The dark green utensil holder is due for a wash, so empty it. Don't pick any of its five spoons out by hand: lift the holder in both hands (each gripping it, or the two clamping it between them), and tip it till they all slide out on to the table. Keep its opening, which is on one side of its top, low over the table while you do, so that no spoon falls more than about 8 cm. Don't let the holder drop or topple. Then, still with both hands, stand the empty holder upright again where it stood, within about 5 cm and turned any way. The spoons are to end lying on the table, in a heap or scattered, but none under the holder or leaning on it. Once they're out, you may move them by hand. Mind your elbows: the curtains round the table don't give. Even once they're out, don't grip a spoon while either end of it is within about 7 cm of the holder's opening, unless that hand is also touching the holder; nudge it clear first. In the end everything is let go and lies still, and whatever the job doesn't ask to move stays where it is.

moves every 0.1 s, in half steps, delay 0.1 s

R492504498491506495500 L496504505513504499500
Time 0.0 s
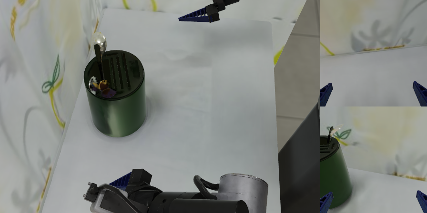C560 R506658419404526487487500599104e635611430 L466660286421558521527501596104e570656261

R485506496482512491500 L494510513524508496500
R476504491474514488500 L493518510530504490500e496490457
R472506490470516487500 L493518519534504485500e488488449
R472506490468516487500 L493518519530504482500
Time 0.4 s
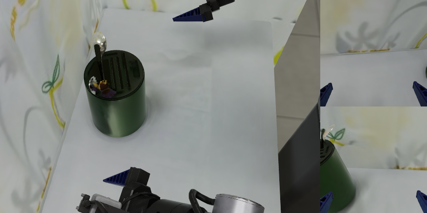C560 R503660419406532492497515599104e633616430 L465661290425556536531481593104e569655257

R474506488468514487500 L490514520529500479500
R476506491470514487500 L490512522526498474500e460486480
R475506493471514485500 L489510524525498472500e455484477
R475504493471514485500 L491510524521496471500
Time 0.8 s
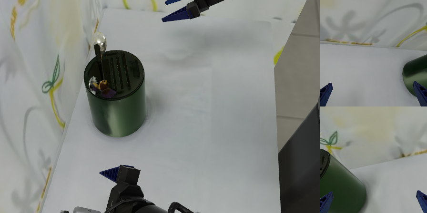C560 R498662417409541494511537592104e627622430 L463664295435559548525457587104e562653254

R474502495472514488500 L491510524521494469500
R476506497471516485500 L490506526520492468500
R478506498471516485500 L490506528518490468500e450480500
R476504497471514485500 L491506533515492469500e453478497
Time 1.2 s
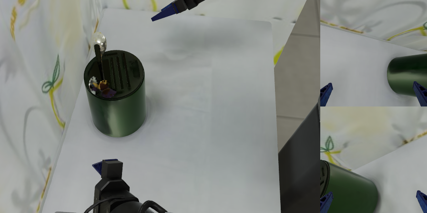C560 R494664416414550494526554580104e618627432 L461666300446565554508440579104e553650255

R478506496469514485500 L492510529513492468500
R478506498470516483500 L493508531513490468500
R480506498470516483500 L493506531513488468500
R478504498470514483500 L495506532511488468500e460476503
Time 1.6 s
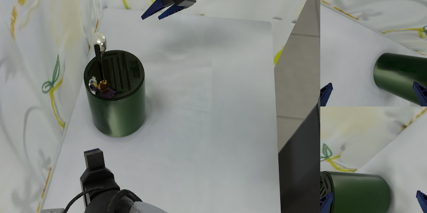C560 R490665415419558491541567562104e609630434 L460668306458570558487432572104e544646256

R480508498470514483500 L495506532512486466500e461474497
R480506498472514482500 L494508529509486467500
R482508497471514479500 L497508530511488468500
R482506497471514479500 L499506533512486466500
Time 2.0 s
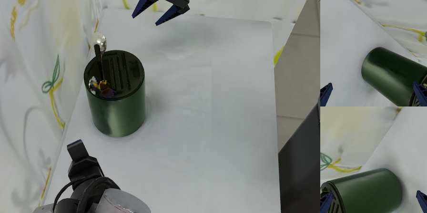C560 R486667414427566485556572541104e600630435 L459669313469574560463432564104e536642258

R482508497473514480500 L499506531510486465500e467474507
R483506495473514478500 L499504531510486465500e466470503
R485506494471514477500 L497508526507486467500
R485506494473512478500 L500506529507488467500
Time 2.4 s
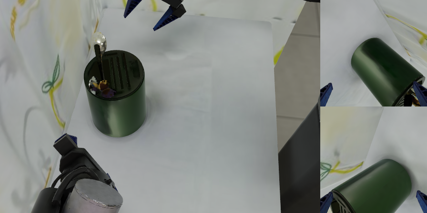C560 R482668412436573477571568519104e590629436 L459671319481575563440440553104e529637261

R485508494474512476500 L504504530507488467500
R485506494476510474500 L504504530507486469500
R486506492476510474500 L506504531507486469500e477474508
R486504492476510474500 L508502529506488471500e478474504
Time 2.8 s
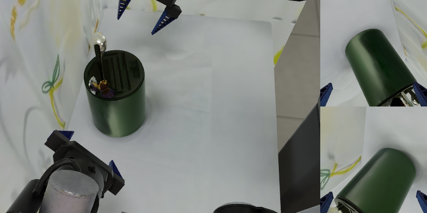C560 R480669411447578467583556501104e579628436 L459671325493574566422454543104e524633266

R488506490477510472500 L506506523504486472500
R487506486477510472500 L509504527504484472500
R488506482477508472500 L510502532504484472500
R491504481477506472500 L510500532503484474500
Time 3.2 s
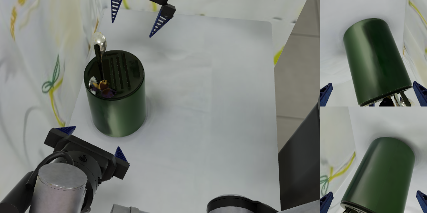C560 R477671408460581456592538486104e568625435 L461672331501573569410471532104e522629268

R490504478477506471500 L512500531501482473500
R492504477479506473500 L515500529501482475500e502504501
R493502479483506479500 L512500524501484482500e504506493
R496502484486504483500 L508506515498486487500
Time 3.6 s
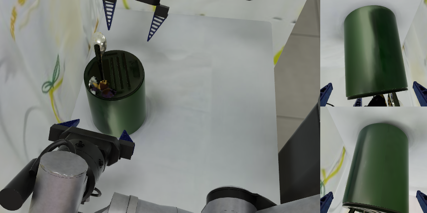C560 R476671404474580445596517478104e556621431 L463672337505571570403488519104e521629270

R497500489491502489500 L507504510498492491500
R498502491493500490500 L507500510500494494500
R499502489492500491500 L505500510500492494500
R497502489492500491500 L507502510500492494500
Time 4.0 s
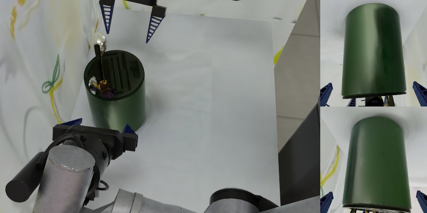C560 R475671402480578440597507476104e550618428 L465672340505571570401495512104e522630270

R499502489494500492500 L507502510500492494500e506506487
R497500489494500492500 L507500510500492494500e504504487
R500502492495500494500 L503504503
hold
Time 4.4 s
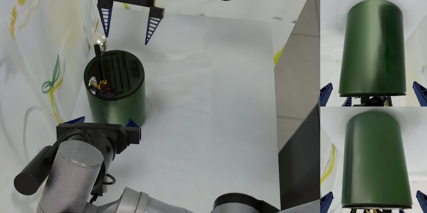C560 R475672400483576437597501476104e546616425 L466672342505571570400500507104e523632269

Re500492506
Re500492506
R501504504
hold
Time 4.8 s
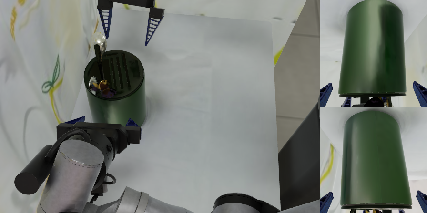C560 R475672399484576437597500476104e546615426 L466672342504571570400500506104e523632269

hold
hold
hold
hold
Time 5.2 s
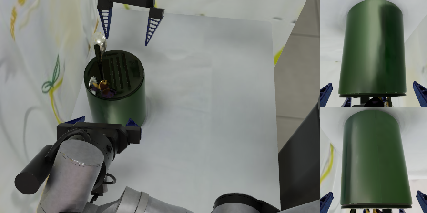C560 R475672399484575436597500476104e546615426 L466672342504571570400500506104e523632269

hold
R495516488 L501514519
R491532474 L500530537
R491542460 L503536549
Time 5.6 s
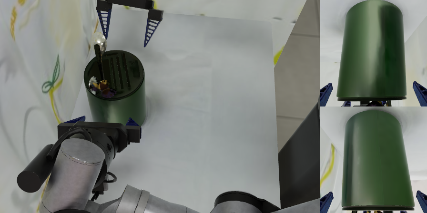C560 R474674398484575436597501476104e545615425 L466675344504571570400500506104e523632271

R491544458 L501536546
R495540461 L504532543
R495536465 L502528538
R495526474 L502520530
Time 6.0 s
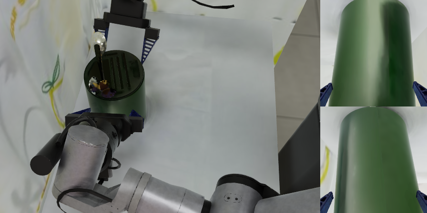C560 R472682390484575436597501476104e544619420 L467682354504571570400500506104e523632277

R498520479 L502514523e493490504
R497510482 L499508518e492488500
R497508482 L499506510
R496504484 L501498513
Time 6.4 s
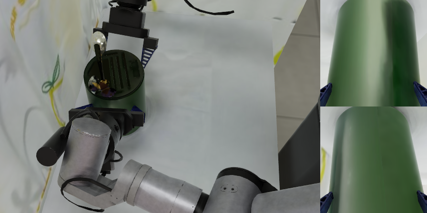C560 R471685386484576437597500476104e543621418 L467686358504571570400500506104e522630279

R497500482 L501496517
R495498482 L503496520
R496498478 L504496522
R498492477 L507490521
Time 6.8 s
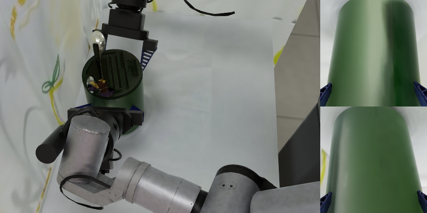C560 R470686386484577438597500475104e543621418 L466686359504572570400500506104e522629280

R498486477 L507484521
R498472477 L508472521e493494488
R498460477496496501500 L509460519e492492483
R494454477495496503500 L505452520503504503500
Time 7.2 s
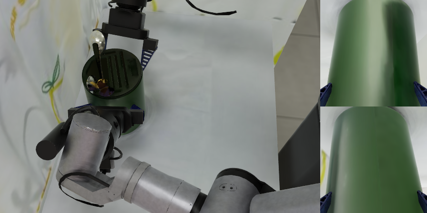C560 R471684385484578439597499475104e544621419 L466685358504573569400501505104e521629279

R496454478495496503500 L504448522505504504500
R496466478495498503500 L504460522505504504500
R496478478493498504500 L505472520506504502500
R498486477493496502500 L507480521506504502500
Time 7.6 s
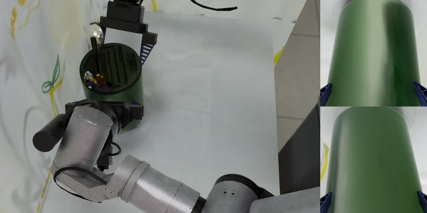C560 R471679385484578439597500475104e545620420 L466680358504573568400500505104e520628277

R496486478495496503500 L505480520506502502500
R496486478495496503500 L507480521506502502500
R498488479495498503500 L507480521506502502500
R496488478495498503500 L505480520506504500500
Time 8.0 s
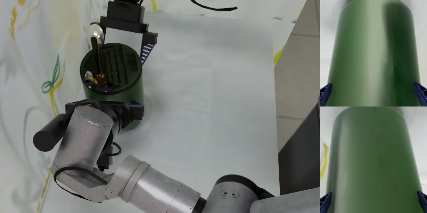C560 R471679385484577439597500475104e545620420 L466680358503573568400500505104e520628277

R496488478495498503500 L504480522506504500500
R496486478495496503500 L506480523
R498486479495496503500 L506480523
R498488479495496503500 L506480523
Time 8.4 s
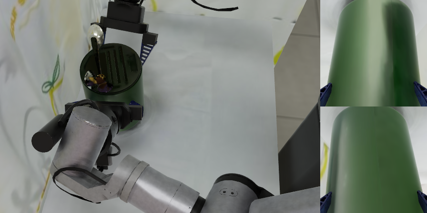C560 R471679385484577439597500475104e545621421 L466680358504573568400500506104e520628277

R498488479496498501500 L507480521
R498488479496498501500 L506480523
R498488479493496502500 L506480523
R497488480493496502500 L506480523
R498488479 L506480523
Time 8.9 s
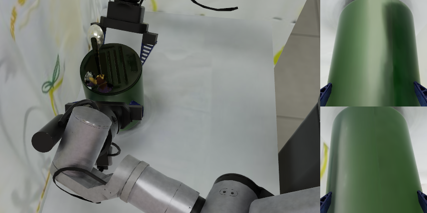C560 R471679385484577439597500475104e545621420 L466680358504573568400500506104e520628277

R496488478 L507480521
R496488478 L507480521
R519478462487498496500 L527470508510502493500
R540468447480500490500 L548462493517502484500
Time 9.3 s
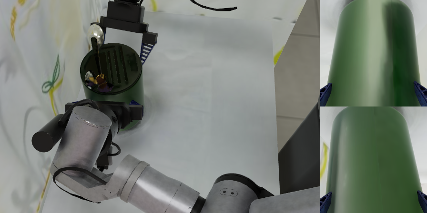C560 R472679385485577438597499475104e545621421 L467680358505573569400501505104e521628276

R546462440476500483500 L556458487521502477500
R546462440475500478500 L554456486520500473500
R546466442474500476500 L554458486520500468500
R546468442474500474500 L554460486520498466500
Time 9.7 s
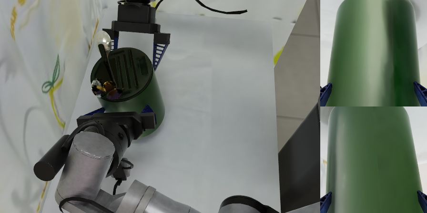C560 R481674378494570428594480473104e550624422 L477676351517564575402519505104e524633268

R544470442474502474500 L552464486518496466500
R541472443474502474500 L549466487518496466500
R541478445477502472500e511510499 L547468489520494466500
R541480445477502472500e512510501 L547472489520492466500
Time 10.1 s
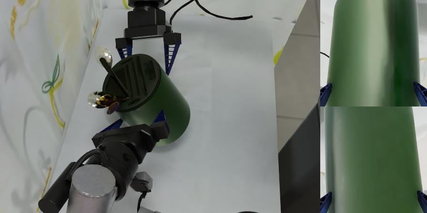C560 R491671370505559419586457474104e552627422 L487673344528551581410544503104e529637263

R542490448479502471500 L546476490520490466500
R540492449479504471500 L542476491520488466500
R538494448479504471500 L540482491518486468500e544524471
R535496450479504471500 L538486492518486468500e546524472
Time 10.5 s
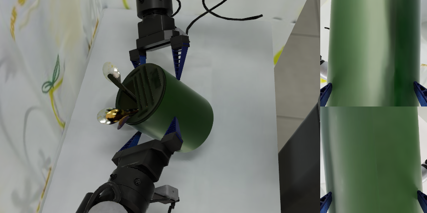C560 R498671364512547412573436476104e555630422 L496673338531536588424566500104e538643258

R531502451479504471500 L537496494516486467500
R530506453480506469500e508516488 L535498495514484467500
R528510454480506467500e509514490 L530498498513482468500
R500500500500500500500 L500500500500500500500
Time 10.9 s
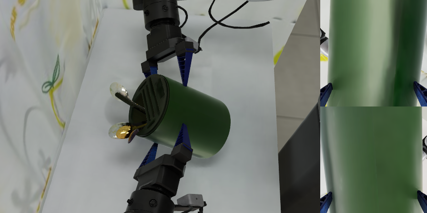C560 R503673360515536408559422479104e557633420 L503675334526522594444583496104e547647253

R500500500500500500500 L500500500500500500500
R501492482490504491500 L499494498502496494500
R500498494 L509500498
L501494502
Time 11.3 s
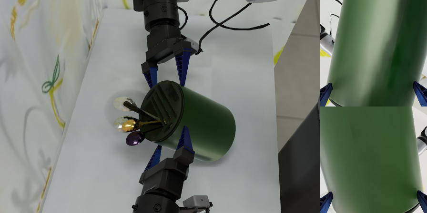C560 R502672360514535407557421479104e557634419 L504676333525521594446584495104e550648252

L499496502
L499496502
R504504499497498503500 L503500503501502502500
R508508500496498505500 L506504502502502507500
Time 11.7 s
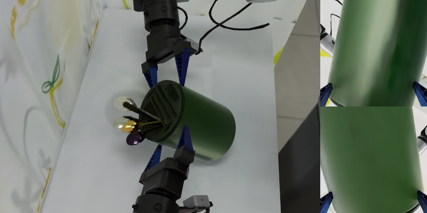C560 R502673361513535407558421479104e557634419 L504676333525521594446584496104e550649252

R515516500496496505500 L512510503503502511500
R519520499493496509500 L515516504503502511500
R518522501494496507500 L513518504501502511500
R516520501494496505500e494496500 L512514503501502511500
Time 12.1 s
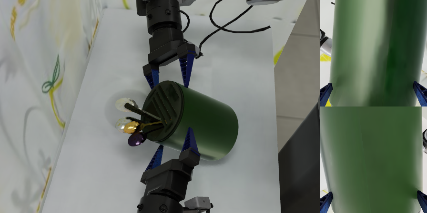C560 R504676361513532406563424483104e557635418 L506678334525522594440580498104e552649252

R513514499495496503500e493492504 L508508502502500509500
R510514501497496503500 L507506504502500507500
R510514501 L507506504502502507500
R511512499497498503500 L507508504502502507500
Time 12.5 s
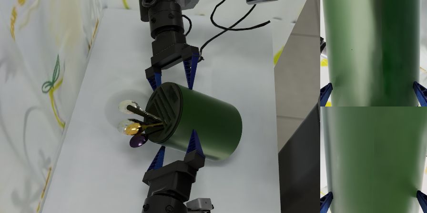C560 R506679361514530406566426487104e556634418 L507681334524522594435576499104e553650253

R511508499 L506506502
R511508499498498501500 L508506502501500504500
R511510499497496503500 L508506502500500506500
R509508498e490492499 L505504504
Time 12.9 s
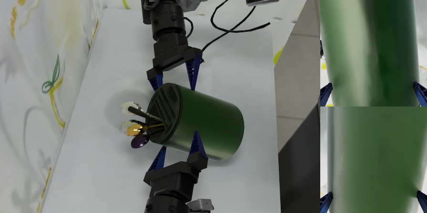C560 R508680362514528405568428489104e556634417 L508682334523523595432573499104e554651253

R502502499
R502504499
hold
hold
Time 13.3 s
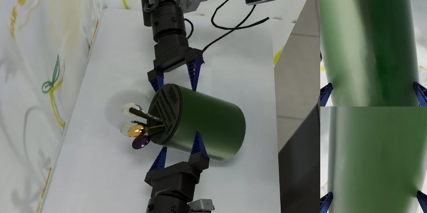C560 R508681362515528405569428490104e555633417 L509683334523523594431573499104e555651253

hold
R502502494 L500498506
R503502490 L501498511
R501502488 L501498513
R502502486 L500496515
R503502484 L500496515
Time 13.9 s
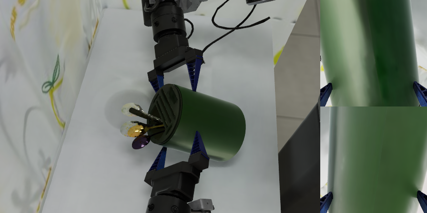C560 R508681361515528405569428489104e555633418 L509683334523524594431572499104e555651253

R501502484 L501496517
R503496482499500498500 L502490515503502497500
R503488482498500493500 L502482515504500493500
R506476481496500491500e512494518 L504470514505500489500
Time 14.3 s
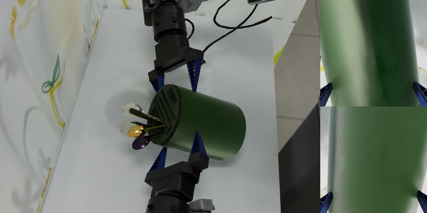C560 R509681361515529405567426488104e556634419 L509683334524524594433574498104e555651253

R504464480495502488500e516492523 L504460514508498486500
R500500500500500500500 L500500500500500500500
R500500500500500500500 L500500500500500500500
R498506499500502494500 L496504505
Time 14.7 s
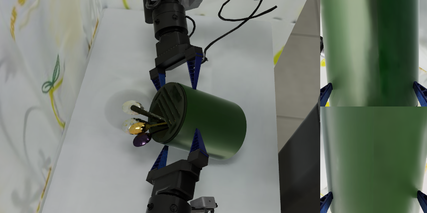C560 R509679361514528405564424487104e557633421 L509681335523522595436577498104e555651253

R498504499 L497502503
Re498504493
hold
hold
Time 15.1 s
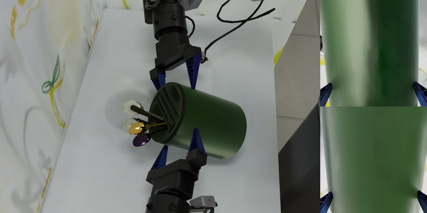C560 R508679362514528405562423487104e557633420 L509681335523521595437578498104e555651253

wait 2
R501500496 L499500502
R500500494499500498500 L501498504
R500498492 L500496506501500498500
R500496492499500496500 L500492506
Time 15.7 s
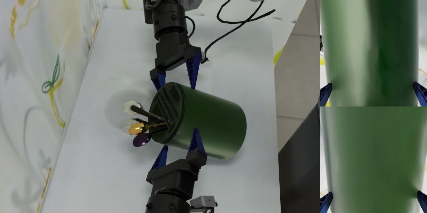C560 R508679362514527405562422487104e557633420 L509681335523521595438578498104e555651253

R503492490 L502488507501500496500
R503488490499500498500 L502486507504498495500
R501484488499500498500 L502482507504498495500
R499480487497500495500 L500478508504498493500
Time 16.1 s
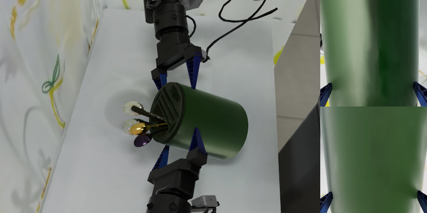C560 R509679362514528405559421485104e558633421 L509681335523521595440580497104e556651253

R501476490497500495500 L500472508506498493500
R501474488497500495500e508490517 L502470507506498493500
R503474488495500494500e508488517 L502470507506498493500
R506476487498500493500 L503472505505498491500
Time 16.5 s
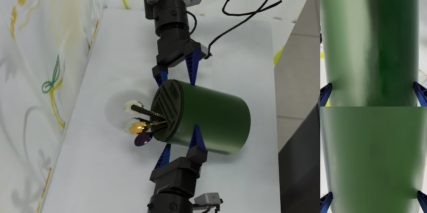C560 R509675362514527405555418485104e560632424 L509678335523518596445583497104e557651252

R504482487 L500478506504500495500e501496490
R503492488 L498486506e496496493
R503496490 L500490508
R503496490 L500490508
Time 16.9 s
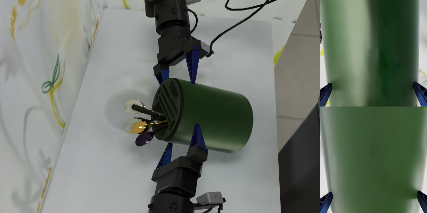C560 R509673361514527405552416484104e561631426 L510676335523517596447585497104e558651251

R503496490 L500490508
R503496490 L500490508
R503494490 L500490508
R503494490 L500490508
R503496490 L500490508
R503496490 L498490508
R503494490 L498490508
R503494490 L498490508
R503494490 L498490508
R500500485493500494500 L497494503506492493500
R498506479491504489500 L496498499510486486500
R497510474491506481500 L497504495510482478500
R495510474491506474500 L497504495510482474500
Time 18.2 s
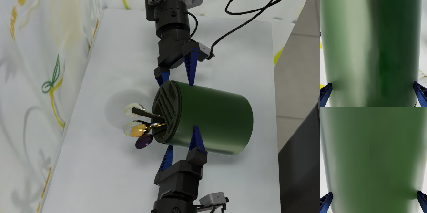C560 R508675360512523404547413485104e560632424 L509677334518513598453588496104e561652251

R495512474492506471500 L496506493508482471500
R494512471492508469500 L494508492509482469500
R492518469494508469500 L493512490509482467500
R491520466494508469500 L491516487509484467500
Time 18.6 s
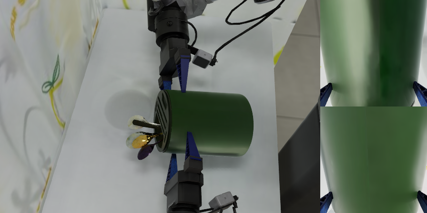C560 R507678357510517402526405486104e558634420 L508680330506507600474596495104e567653251

R490520464496510470500 L491518487509484467500
R490520464498510470500 L489518487507482467500
R491516466498508470500 L489516488507484469500e517500492
R489514468500506471500 L488512490507484469500e513498491
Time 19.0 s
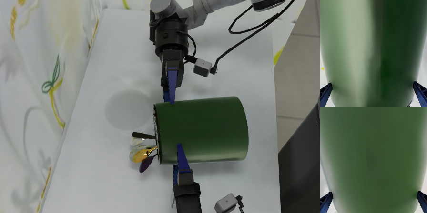C560 R503684352504516401502401485104e557636416 L506685326493503600498600497104e571654251

R486510469502504471500 L491510495505488468500
R485508471502504471500 L490506497506488471500
R484502475503502474500 L487502501508490473500
R486498477505500476500 L487498502508490473500
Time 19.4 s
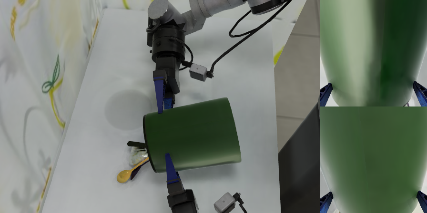C560 R499687349502518402480404482104e555636413 L502689323482503598521598501104e574653250

R483492479506498479500 L486494506509490476500
R487490482506498479500 L489492509509492477500
R486488483506498481500 L488488511510496480500
R486486483505496483500 L488488511509498482500
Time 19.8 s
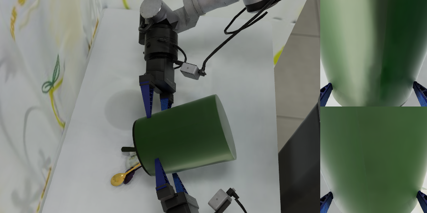C560 R495688348503524403463410476104e551634413 L499690322475503597539592507104e575653250

R488486484505498483500 L488486511509500484500
R490486483503498484500 L488486511509502484500e482496491
R497486482499498487500 L493486510508504488500e479494488
R501486484499498487500 L495486511507506490500
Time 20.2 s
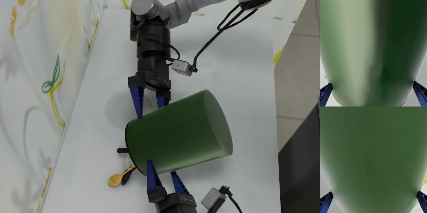C560 R491687348505529404452417472104e547631412 L496689322473502596550586512104e574653249

R509488484499498489500 L503488511507506491500
R515484485496496493500 L509484511506506493500
R527488487493492494500 L521486512506508495500
R535488487491490493500 L532486513505508497500
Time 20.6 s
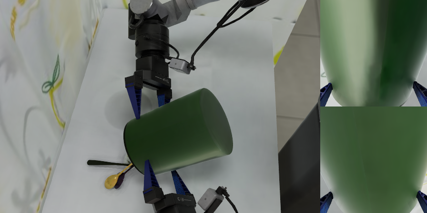C560 R492686348507529405446421472104e547630413 L496689322475501597556582513104e572652247

R545490490491490493500 L542488514505506497500
R552490492489490495500 L549488516504506499500
R556492493488488497500 L553488517504506501500
R558492494488488497500 L557488519504506501500
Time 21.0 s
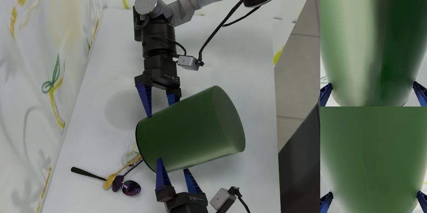C560 R500686349512525404445422472104e550632415 L504688323478500598558581513104e578652246

R560492494488488497500 L558490517504508501500
R562494495488488497500 L558490517504508501500
R540492491492492498500 L537490515504506501500
R536492492492494500500 L533492514504506501500
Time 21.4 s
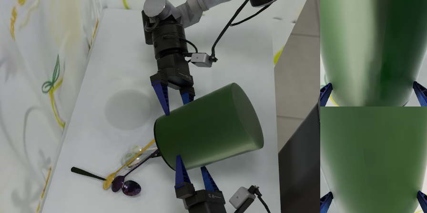C560 R510686350518520404444421473104e554634417 L514688324481500598558581511104e585651245

R538492492492492500500 L535490514504508501500
R538494492492492498500 L535490514504508501500
R531492492492494500500 L530490513503508503500
R529492492492494500500 L525492514503508503500
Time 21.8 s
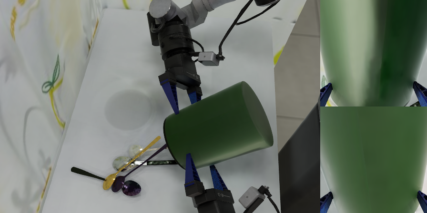C560 R515686351521517404445421474104e557635419 L520688325484499599558581510104e587651245

R525492493492494500500 L521490512504506501500
R521492492494496500500 L519490512504506501500
R517492490494496500500 L516492511504506501500
R515490492494496500500 L513490512503508503500
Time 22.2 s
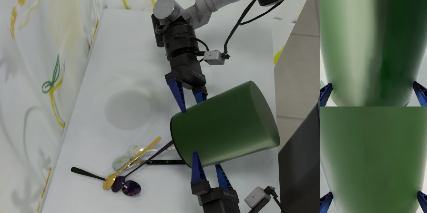C560 R519686352522515404445420475104e559635419 L523688326487498599557581509104e588651245

R516490494494496500500 L513490512503508503500
R518490495491496502500 L513490514503510503500
R512492493494496500500 L509490513503508503500
R507494490 L504492509
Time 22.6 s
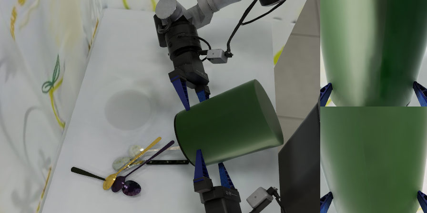C560 R521685353523512404446419477104e560636420 L525687327491497600556582508104e587651245

R506494487 L504494507
R506494487 L504494507
R506492487 L502492507
R505492489 L502492507
R505492489 L504492507
R505494489 L504492507
R505494489 L502492507
R505494489 L502492507
R505492489 L504492507
R505492489 L504492507
R505494489 L502492509
R505494489 L502492507
R498488491494500507500 L493488509502510509500
R493484494490500514500 L485484510502516515500
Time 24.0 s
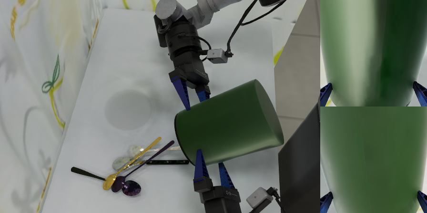C560 R521685353523512403447419477104e560636419 L525687327492497600556583507104e585651245

R491482495490500522500 L480482513501518525500
R491482495488498526500 L480482513502518530500
R490476497489498530500 L477478514503518534500
R487474496491498533500 L475474514502518536500
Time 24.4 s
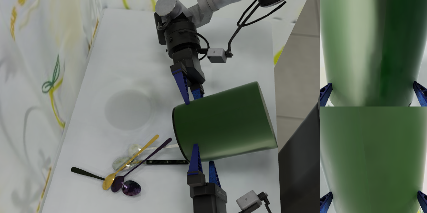C560 R519683354520511403461410482104e560636419 L521684328504496600540592502104e575652245

R486470498492496535500 L475470516502518536500
R486468498493494533500 L472468517502518536500
R485466500494494534500 L472466519502518536500
R483466501496494534500 L470466518500518535500
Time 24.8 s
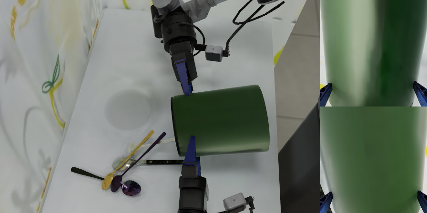C560 R515678356519512403485402485104e559634421 L516680330518499598515599498104e563651247

R482466503496492536500 L469464520500518535500
R480466503498492537500 L471464523502518536500
R477464506498492535500 L470462525502516536500
R476464505500492535500e480474511 L468462524500516535500
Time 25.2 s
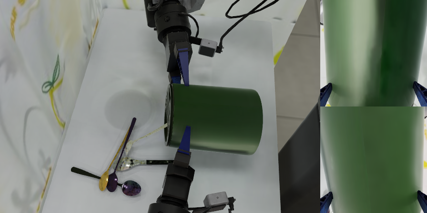C560 R511673359519517403511402485104e558631423 L510674332529506596488599497104e551648249

R474466505501492534500 L468462524500516535500
R476468505503492534500 L468464524500516537500
R473468507505492535500 L467464528500514537500
R471466508505492535500 L466464530500514535500
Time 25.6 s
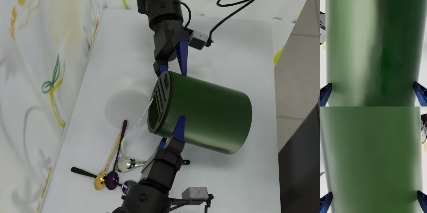C560 R506667363519524405536408484104e554626425 L503668336536516592462593498104e541643252

R466468509504494537500 L466466530500514535500
R466470509504494537500 L466468530500512535500
R464472508504494537500 L466470530502510536500
R464474510504496537500 L466472532502510536500
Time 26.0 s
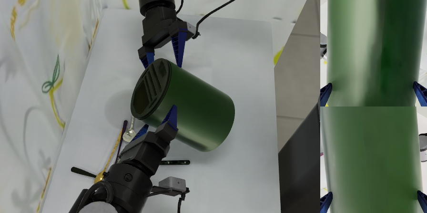C560 R500663367516534407558421481104e552622427 L496664340538528588439579501104e532638256

R461476512505496535500 L463474535502508536500
R461480512507496535500 L465478536502508536500
R461484512507498535500 L465484536502506536500
R461488514507498535500 L466490538502506536500
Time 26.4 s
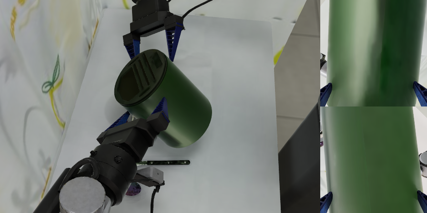C560 R493661371509543410577439478104e550618428 L488661345534539586420560505104e526633260

R459494513508498536500 L466496538503506534500
R459498511507498535500 L466500538503506534500
R459504511506498537500 L466506538503506534500
R459506511506500537500 L466510540503506534500
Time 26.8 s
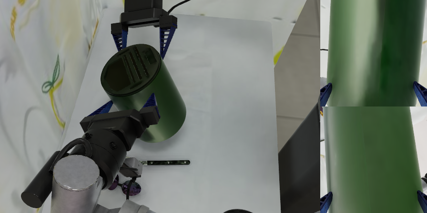C560 R485663377498551414589463475104e550616428 L480663350526547584407537508104e522630264

R462508508506500531500 L469512537502504530500
R470508504504500524500 L475510535502504523500
R473504499503500520500 L481508530503502518500
R484496491499498510500 L491500523504502509500
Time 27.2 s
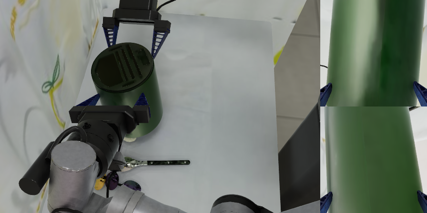C560 R479668382487556418595483473104e550617428 L473667355518552584402517511104e520628269

R486494490498498506500 L494498521503502505500
R482494491498500508500 L491498523502502507500
R484496489498500508500 L491498523502502507500
R487494488498498506500 L494498521
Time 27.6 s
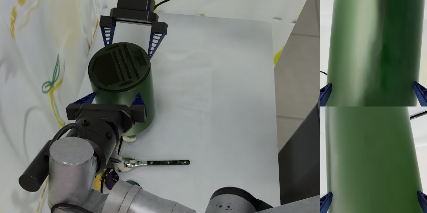C560 R477670383484557419595488472104e549617427 L471669357516553583401512511104e519626272

R487492488496498505500 L494496521503502503500
R487492488496498505500 L494496519503502503500
R487492486496498505500 L496496520503502505500
R489492487498498506500 L496494520
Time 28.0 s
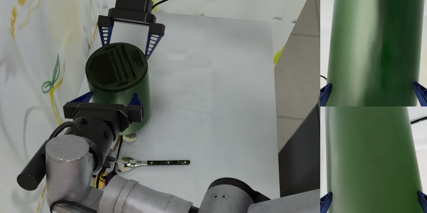C560 R475671384482558420595491472104e547617426 L469670358514554583401509512104e518624274

R492490483 L501492517
R495486482495498503500 L504490516
R497486482495498503500 L506488516
R497486482495498503500 L506488516
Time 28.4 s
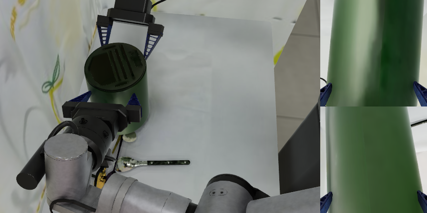C560 R474672385481558421595492471104e547617426 L468671358514554583401507512104e518624275

R495484482495498503500 L504488516
R495484482495498503500 L504488516
R495484482495498503500 L504488516
R495484482495496503500 L504488514
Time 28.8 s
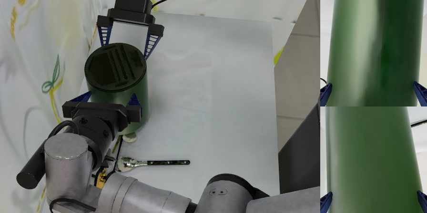C560 R474672385481558421595492471104e547617426 L468671358514554583401507512104e518624276

R495484482495496503500 L506488514
R497484482495498503500 L506488514
R497486480495498503500 L506488514
R495484480495498503500 L504488514
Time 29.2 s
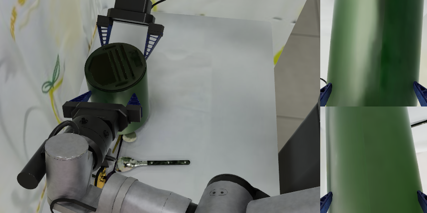C560 R474672385481558421595492471104e547616426 L468671359514554583401507512104e518624275

R495484482495498503500 L504486514
R495484482495498503500 L504486514
R504476480495496503500 L513480512
R514470481493494502500 L524472511506498500500
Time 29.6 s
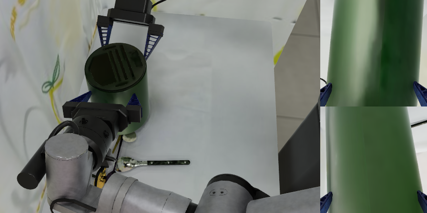C560 R474672385481559421595492471104e548617426 L469671358514554583401508512104e518625274

R524470480493492504500 L537472509508496502500
R535474479494492505500 L548476508508496502500
R542480479494490505500 L555484505508494502500
R546484478494488505500 L559488505508492502500
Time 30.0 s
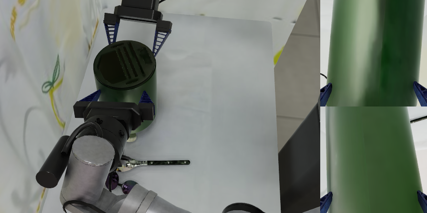C560 R480669384483558420596493475104e554617431 L476668358510552585401507508104e525633265

R548486476494488505500 L563490504508492502500
R550484477494486505500 L565488504508492502500
R552484478493486502500 L565488504508490502500
R554484478493486502500 L568488503508490502500
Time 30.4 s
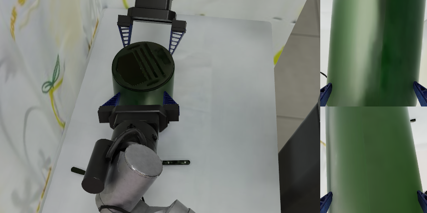C560 R490669383488557419598494482104e561618435 L487668357504550586400506501104e537642256

R550488479493486502500 L563492504506492502500
R542490479495486503500 L555494503506492502500
R531490480495490503500 L540492505504494501500
R526488481495490503500 L536492506504496501500
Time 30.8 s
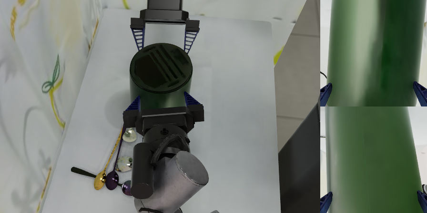C560 R499669383494557418599494489104e566619438 L498669356497549587400505493104e549647250

R524488482493492502500 L531492507e535516500
R522490481493492502500 L529494506504498501500e534514504
R520488483495492503500 L525492507
R515486484496494501500 L521490508504498501500
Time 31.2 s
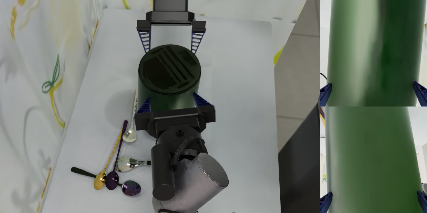C560 R503670382496556417600495492104e568619438 L503669355494548587401504490104e556649249

R513488485496494501500 L519492507
R511490484496494501500 L517494507504498501500
R513492485496494501500 L517494507
R513492485494494500500 L519496507502498499500
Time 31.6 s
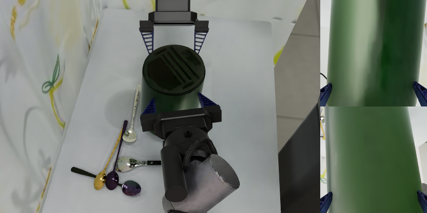C560 R505670382498556417600495494104e568619439 L506669355492548587401504488104e559650248

R511490484496496501500 L514494508
R506490485 L508494509
R502488486496498501500 L504492509
R500488485493496502500 L504492509
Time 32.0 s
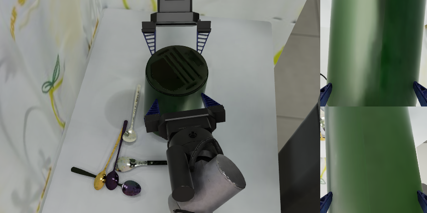C560 R507670382499556417600495495104e569619439 L507670355491548587401504488104e561651248

R500488485495496503500 L504492509
R503488484 L504492507
R503488484 L504492507
R503488484 L504492507
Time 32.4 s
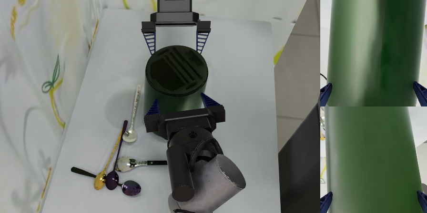C560 R506670382499556417600495496104e569619439 L507670355491548587401504487104e561651248

R503488484 L504490507
R503488484 L504490507
R503488484 L504492507
R503488484 L504492507
R502488486 L504490507
R502488486 L504490509
R501494484 L502498509
R500498485498498499500 L502504509506502500500
R499506483 L500512508506502500500
R499512483 L500516506
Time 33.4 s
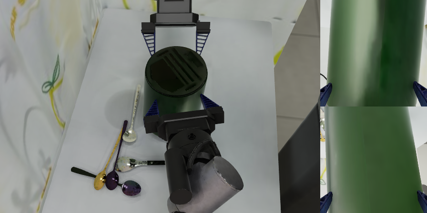C560 R506672382499557418600495495104e569619439 L507671355491547588401504488104e561651248

R499514483498498499500 L500518508505502497500
R498514485 L500518508505502497500
R496510484500498500500 L498514508
R494506484 L495512509504502499500
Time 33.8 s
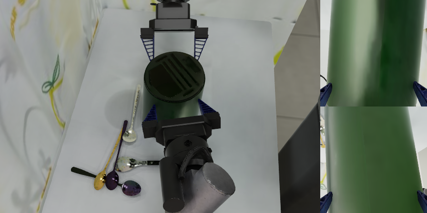C560 R505676381499558419600495495104e567621437 L506676355492546588401505489104e561651249

R490504483498500499500 L491506508
R491502481 L491502508
R487500480498500499500 L488502507501504498500
R485502479500502500500 L484504506
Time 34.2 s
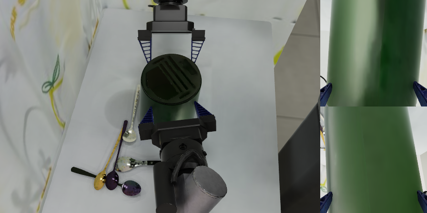C560 R504678382498559420600495494104e566621436 L504678355492545589401504489104e560651249

R500500500500500500500 L500500500500500500500
R500500500500500500500 L500500500500500500500
R506500493 L507500496
R505498497 L505502497
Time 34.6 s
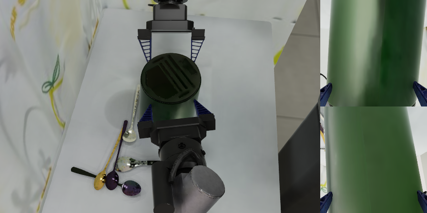C560 R503678382498560420600494493104e566621437 L503677355493544590401505490104e560651250

R504498499e504500501 L504502499
L502504499
L502504499
R499496496 L501502502
R500494492 L503500505
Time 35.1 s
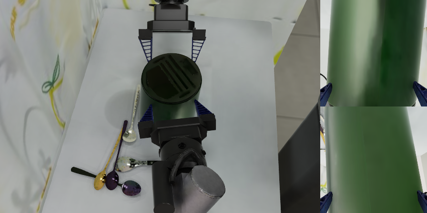C560 R504678382498560420600494493104e567621437 L504677355494544590401505491104e560651250

R499492489 L502498507
R498490485 L500498508500502500500
R492490485 L493498509
R488490484498500501500 L490498507500504500500
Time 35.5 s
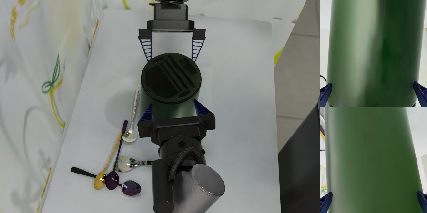C560 R504678382497562421600494492104e567620437 L503677355494545589401505491104e559651250

R482490482 L482498503
R478490481498500501500 L479498502500504500500
R473490480498502501500 L472498502500506500500
R471490479498502501500 L470498502500506500500
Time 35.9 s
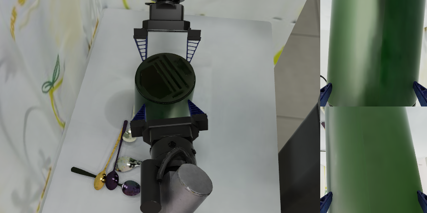C560 R500678382496563422599494490104e565620436 L499677355496545589400504493104e554650251

R469490479498502501500 L468498501501506498500
R466490480498502501500 L466498503501506498500
R466490482499502502500 L465498505500506500500
R467490484499502502500 L467498507500506500500
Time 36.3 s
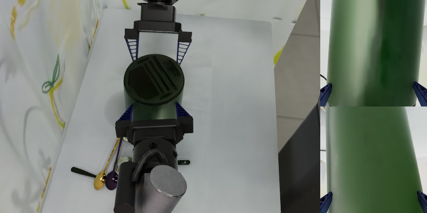C560 R493678381493564423599495487104e561620434 L492677354499545589400504497104e547648254

R500500500500500500500 L500500500500500500500
R500500500 L500500500500500500500
R499498496
R495498496 L494500498
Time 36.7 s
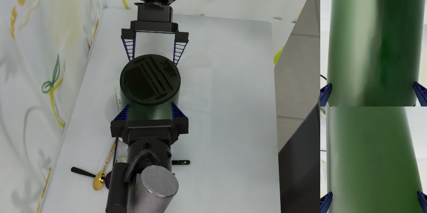C560 R492678381493564424599495486104e559620433 L490677354500545589400504498104e545647254

R499498498
R499498498
R498496493 L501498502
R496494491 L500496506
R497492489499500502500 L500494508
R498490487 L501494511
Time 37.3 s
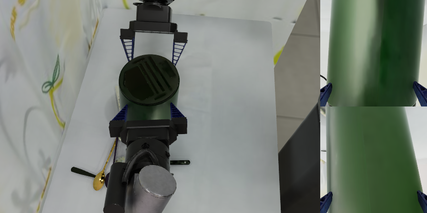C560 R491678381493565424599495486104e559620433 L489677354500546589400504498104e544647255

R496492486 L497494510
R491492487 L495494509502504501500
R487492488498500501500 L489494509
R485492487 L487494509
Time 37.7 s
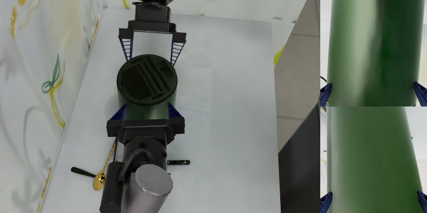C560 R490678381492565425599495485104e558620433 L488677354500546589400504498104e543646255

R483492487498500501500 L485494510502504499500
R481492486498502501500 L483494510
R481492486 L483494510
R481492486 L483494510502504499500
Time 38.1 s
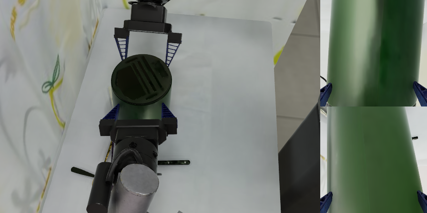C560 R487677381490566425598496483104e556619432 L484677354502546589400504500104e539644258

R481492488498502501500 L483494510
R483492487 L485494510
R481492486 L485494510502504499500
R479492488498500499500 L483494510
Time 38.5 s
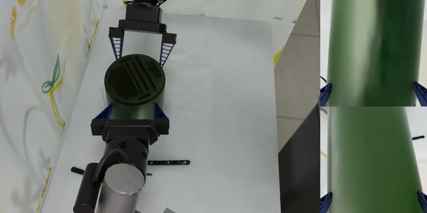C560 R483677381489566426598496481104e553619430 L480677354503546589400504502104e535642261

R481492486498502499500 L485494510
R483492487 L485494510502504501500
R481492488 L482494512
R481492488498502501500 L484494512502504499500
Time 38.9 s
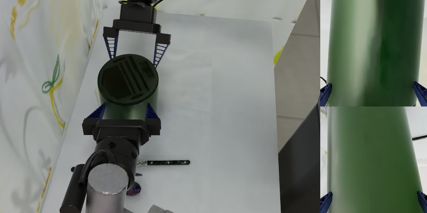C560 R479677381488566426598496480104e550618428 L476677355505546589400504503104e531639264

R489492487 L493494510
R489492487 L493494509
R487492486 L493494510
R489492487 L493494510502502499500
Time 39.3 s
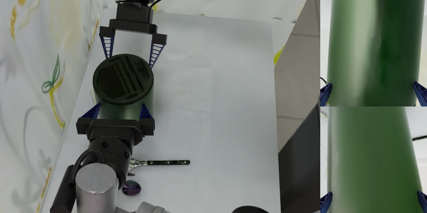C560 R477677381486567427598496478104e548618426 L473677355506546589400504505104e527636267

R489492487496500501500 L493494510502504499500
R489492487 L493494510
R494492486 L497494510
R496492486 L499494510
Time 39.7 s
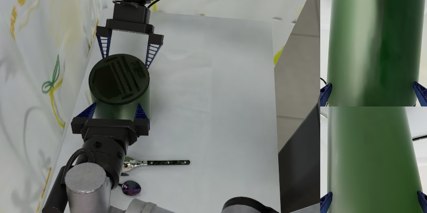C560 R474677382486566427597496477104e546617424 L470677355507546589400504506104e525633269

R494492486498500499500 L499494510
R496492486 L501494511
R498492487 L503494511
R498492487 L503494511
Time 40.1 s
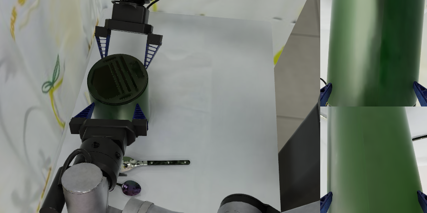C560 R474677381485567427597495476104e545617424 L470677355507546589400504506104e524632270

R498492487 L503494511
R499492487 L505494512
R499492487 L505494512
R499492487 L505494512
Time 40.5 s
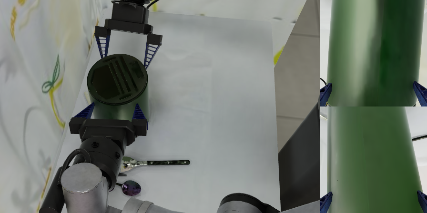C560 R474677381485567427597495476104e545617424 L469677355507546589400504506104e524632270

R499492487 L505494512
R499492487 L505494512
R499492487 L505494512
R499492487 L505494512
R499492487 L505494512
R499492487 L505494512
R501490490 L507492512
R503488490 L509490513
R506488493 L512488516
R508488494 L513488518
R505488491 L510488515
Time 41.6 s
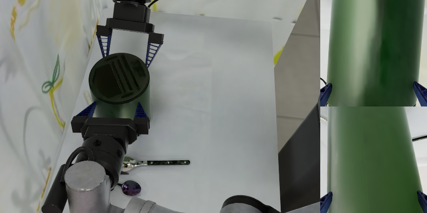C560 R475677382486567427597495476104e546617425 L471677356508546589400505506104e525633269

R505490491 L510490515
R506490493 L512492518
R508490494 L513492518
R506492493 L512492518
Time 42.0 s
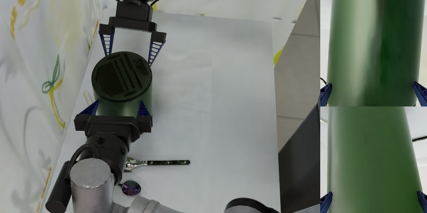C560 R477677383486567427597495476104e548617426 L472677357508546588400505506104e526635269

R506492493 L512494518
R505492491 L510494515
R501492488 L507492512e496496499
R499490487 L505492510e494494498
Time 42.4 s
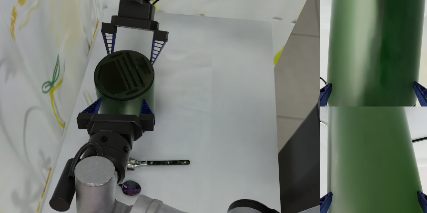C560 R478677384485567427597495476104e550617428 L473677358507546589400505506104e527636269

R499490487 L505494510
R499492487 L505492512
R499492487 L505492512
R499490487 L505492510
R499490487 L505492510
R499490487 L505492510
R499490487 L505492510
R499490487 L505492510
R499490487 L505492510
R499490487 L505492510
R501492490 L504494507
R500494492 L505496506
R502496499 L504498499
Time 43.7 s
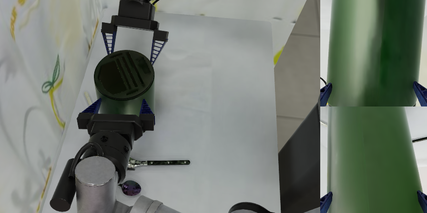C560 R478677384485567427597496476104e549617428 L473677358507546589400505506104e526635268

R503498503 L504498495
R503496511 L500496485500502500500
R502492521 L498496477
R503492534509500498500 L493496465490500499500
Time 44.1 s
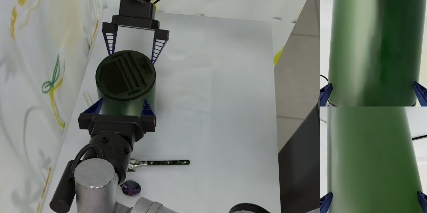C560 R478677385486565425597496478104e549617427 L474676357509545589400504508104e526635267

R507492541513500498500 L494498457484500497500
R510488538515500498500 L494498455482500499500
R512490537516500496500 L494498457481500501500
R513490535516500496500 L496498457481500501500
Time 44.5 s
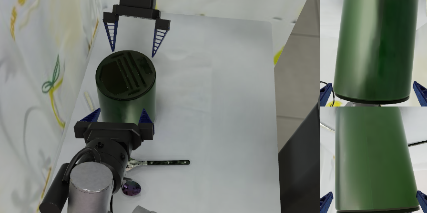C560 R479674392487571431597496478104e550614430 L474676349510554584400507507104e525633261

R513488533516500496500 L496498457482500499500
R512486531516498496500 L496500457482500499500
R513486527515498498500 L497502460482500499500
R509490519511500499500 L498502472487500501500
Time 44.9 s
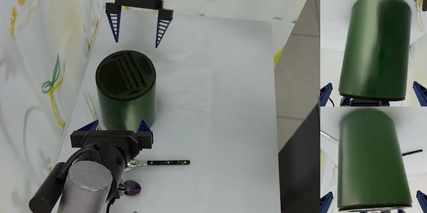C560 R482671397490578438597496478104e552610434 L473675341511564576401509506104e524630257

R510494515509500498500 L496502476491500502500
R510496515509500498500 L497504474490500499500
R510494517509500498500 L497504474490500499500
R508496515507502498500 L497502480492498500500
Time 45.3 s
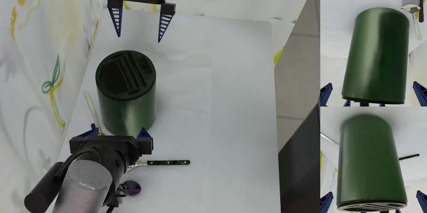C560 R483669399490581443598496479104e554607436 L474676337511569572401510506104e523628254

R505498512 L496504484494498500500
R505498510504500499500 L498504485494500500500
R507498512507500498500 L497504480494500500500
R509496513507500498500 L495502480494498500500
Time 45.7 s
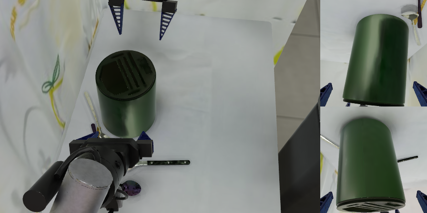C560 R484668400491583445598496478104e555606437 L474676334511572569401510506104e523627253

R507494512 L497504482494498500500
R504498509 L499504489
R502500507 L498502493
R502500507 L496502493
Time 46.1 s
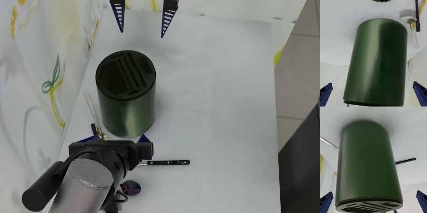C560 R485667401492584446598496479104e555605438 L474676333511573567401510505104e523626253

R502502507 L496502493
R500502506 L496502493
R500502506 L497502495
R500502506
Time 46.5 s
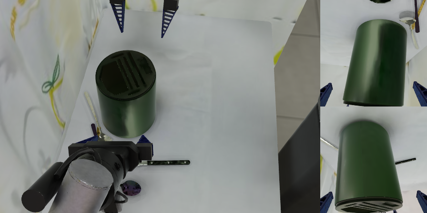C560 R485667401492584447598496479104e555605438 L473676332511574567401510505104e523626252

R501500504
hold
hold
hold
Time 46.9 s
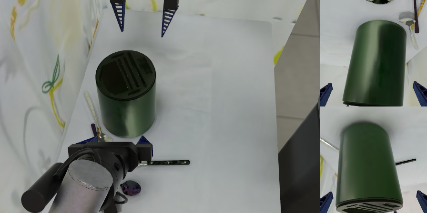C560 R485667402492584447597496478104e555605438 L473676332511574567401510505104e523626252

hold
hold
hold
hold
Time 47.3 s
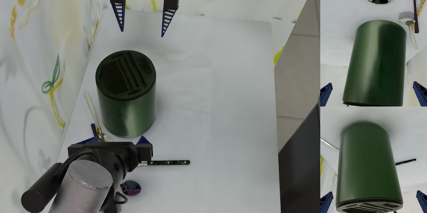C560 R485667402492584447598496478104e555605438 L473676332511574567401510505104e523626252

hold
hold
hold
hold
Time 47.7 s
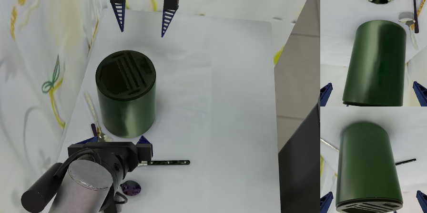C560 R485667402492584447598496478104e555605438 L473676332511574567401510505104e523626252

hold
hold
hold
hold
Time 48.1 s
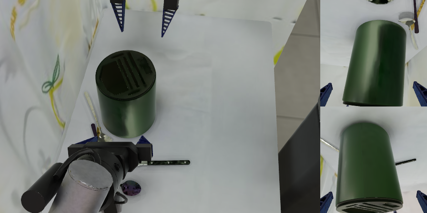C560 R485667402492584447598496478104e555605438 L473676332511574567401510505104e523626252

done
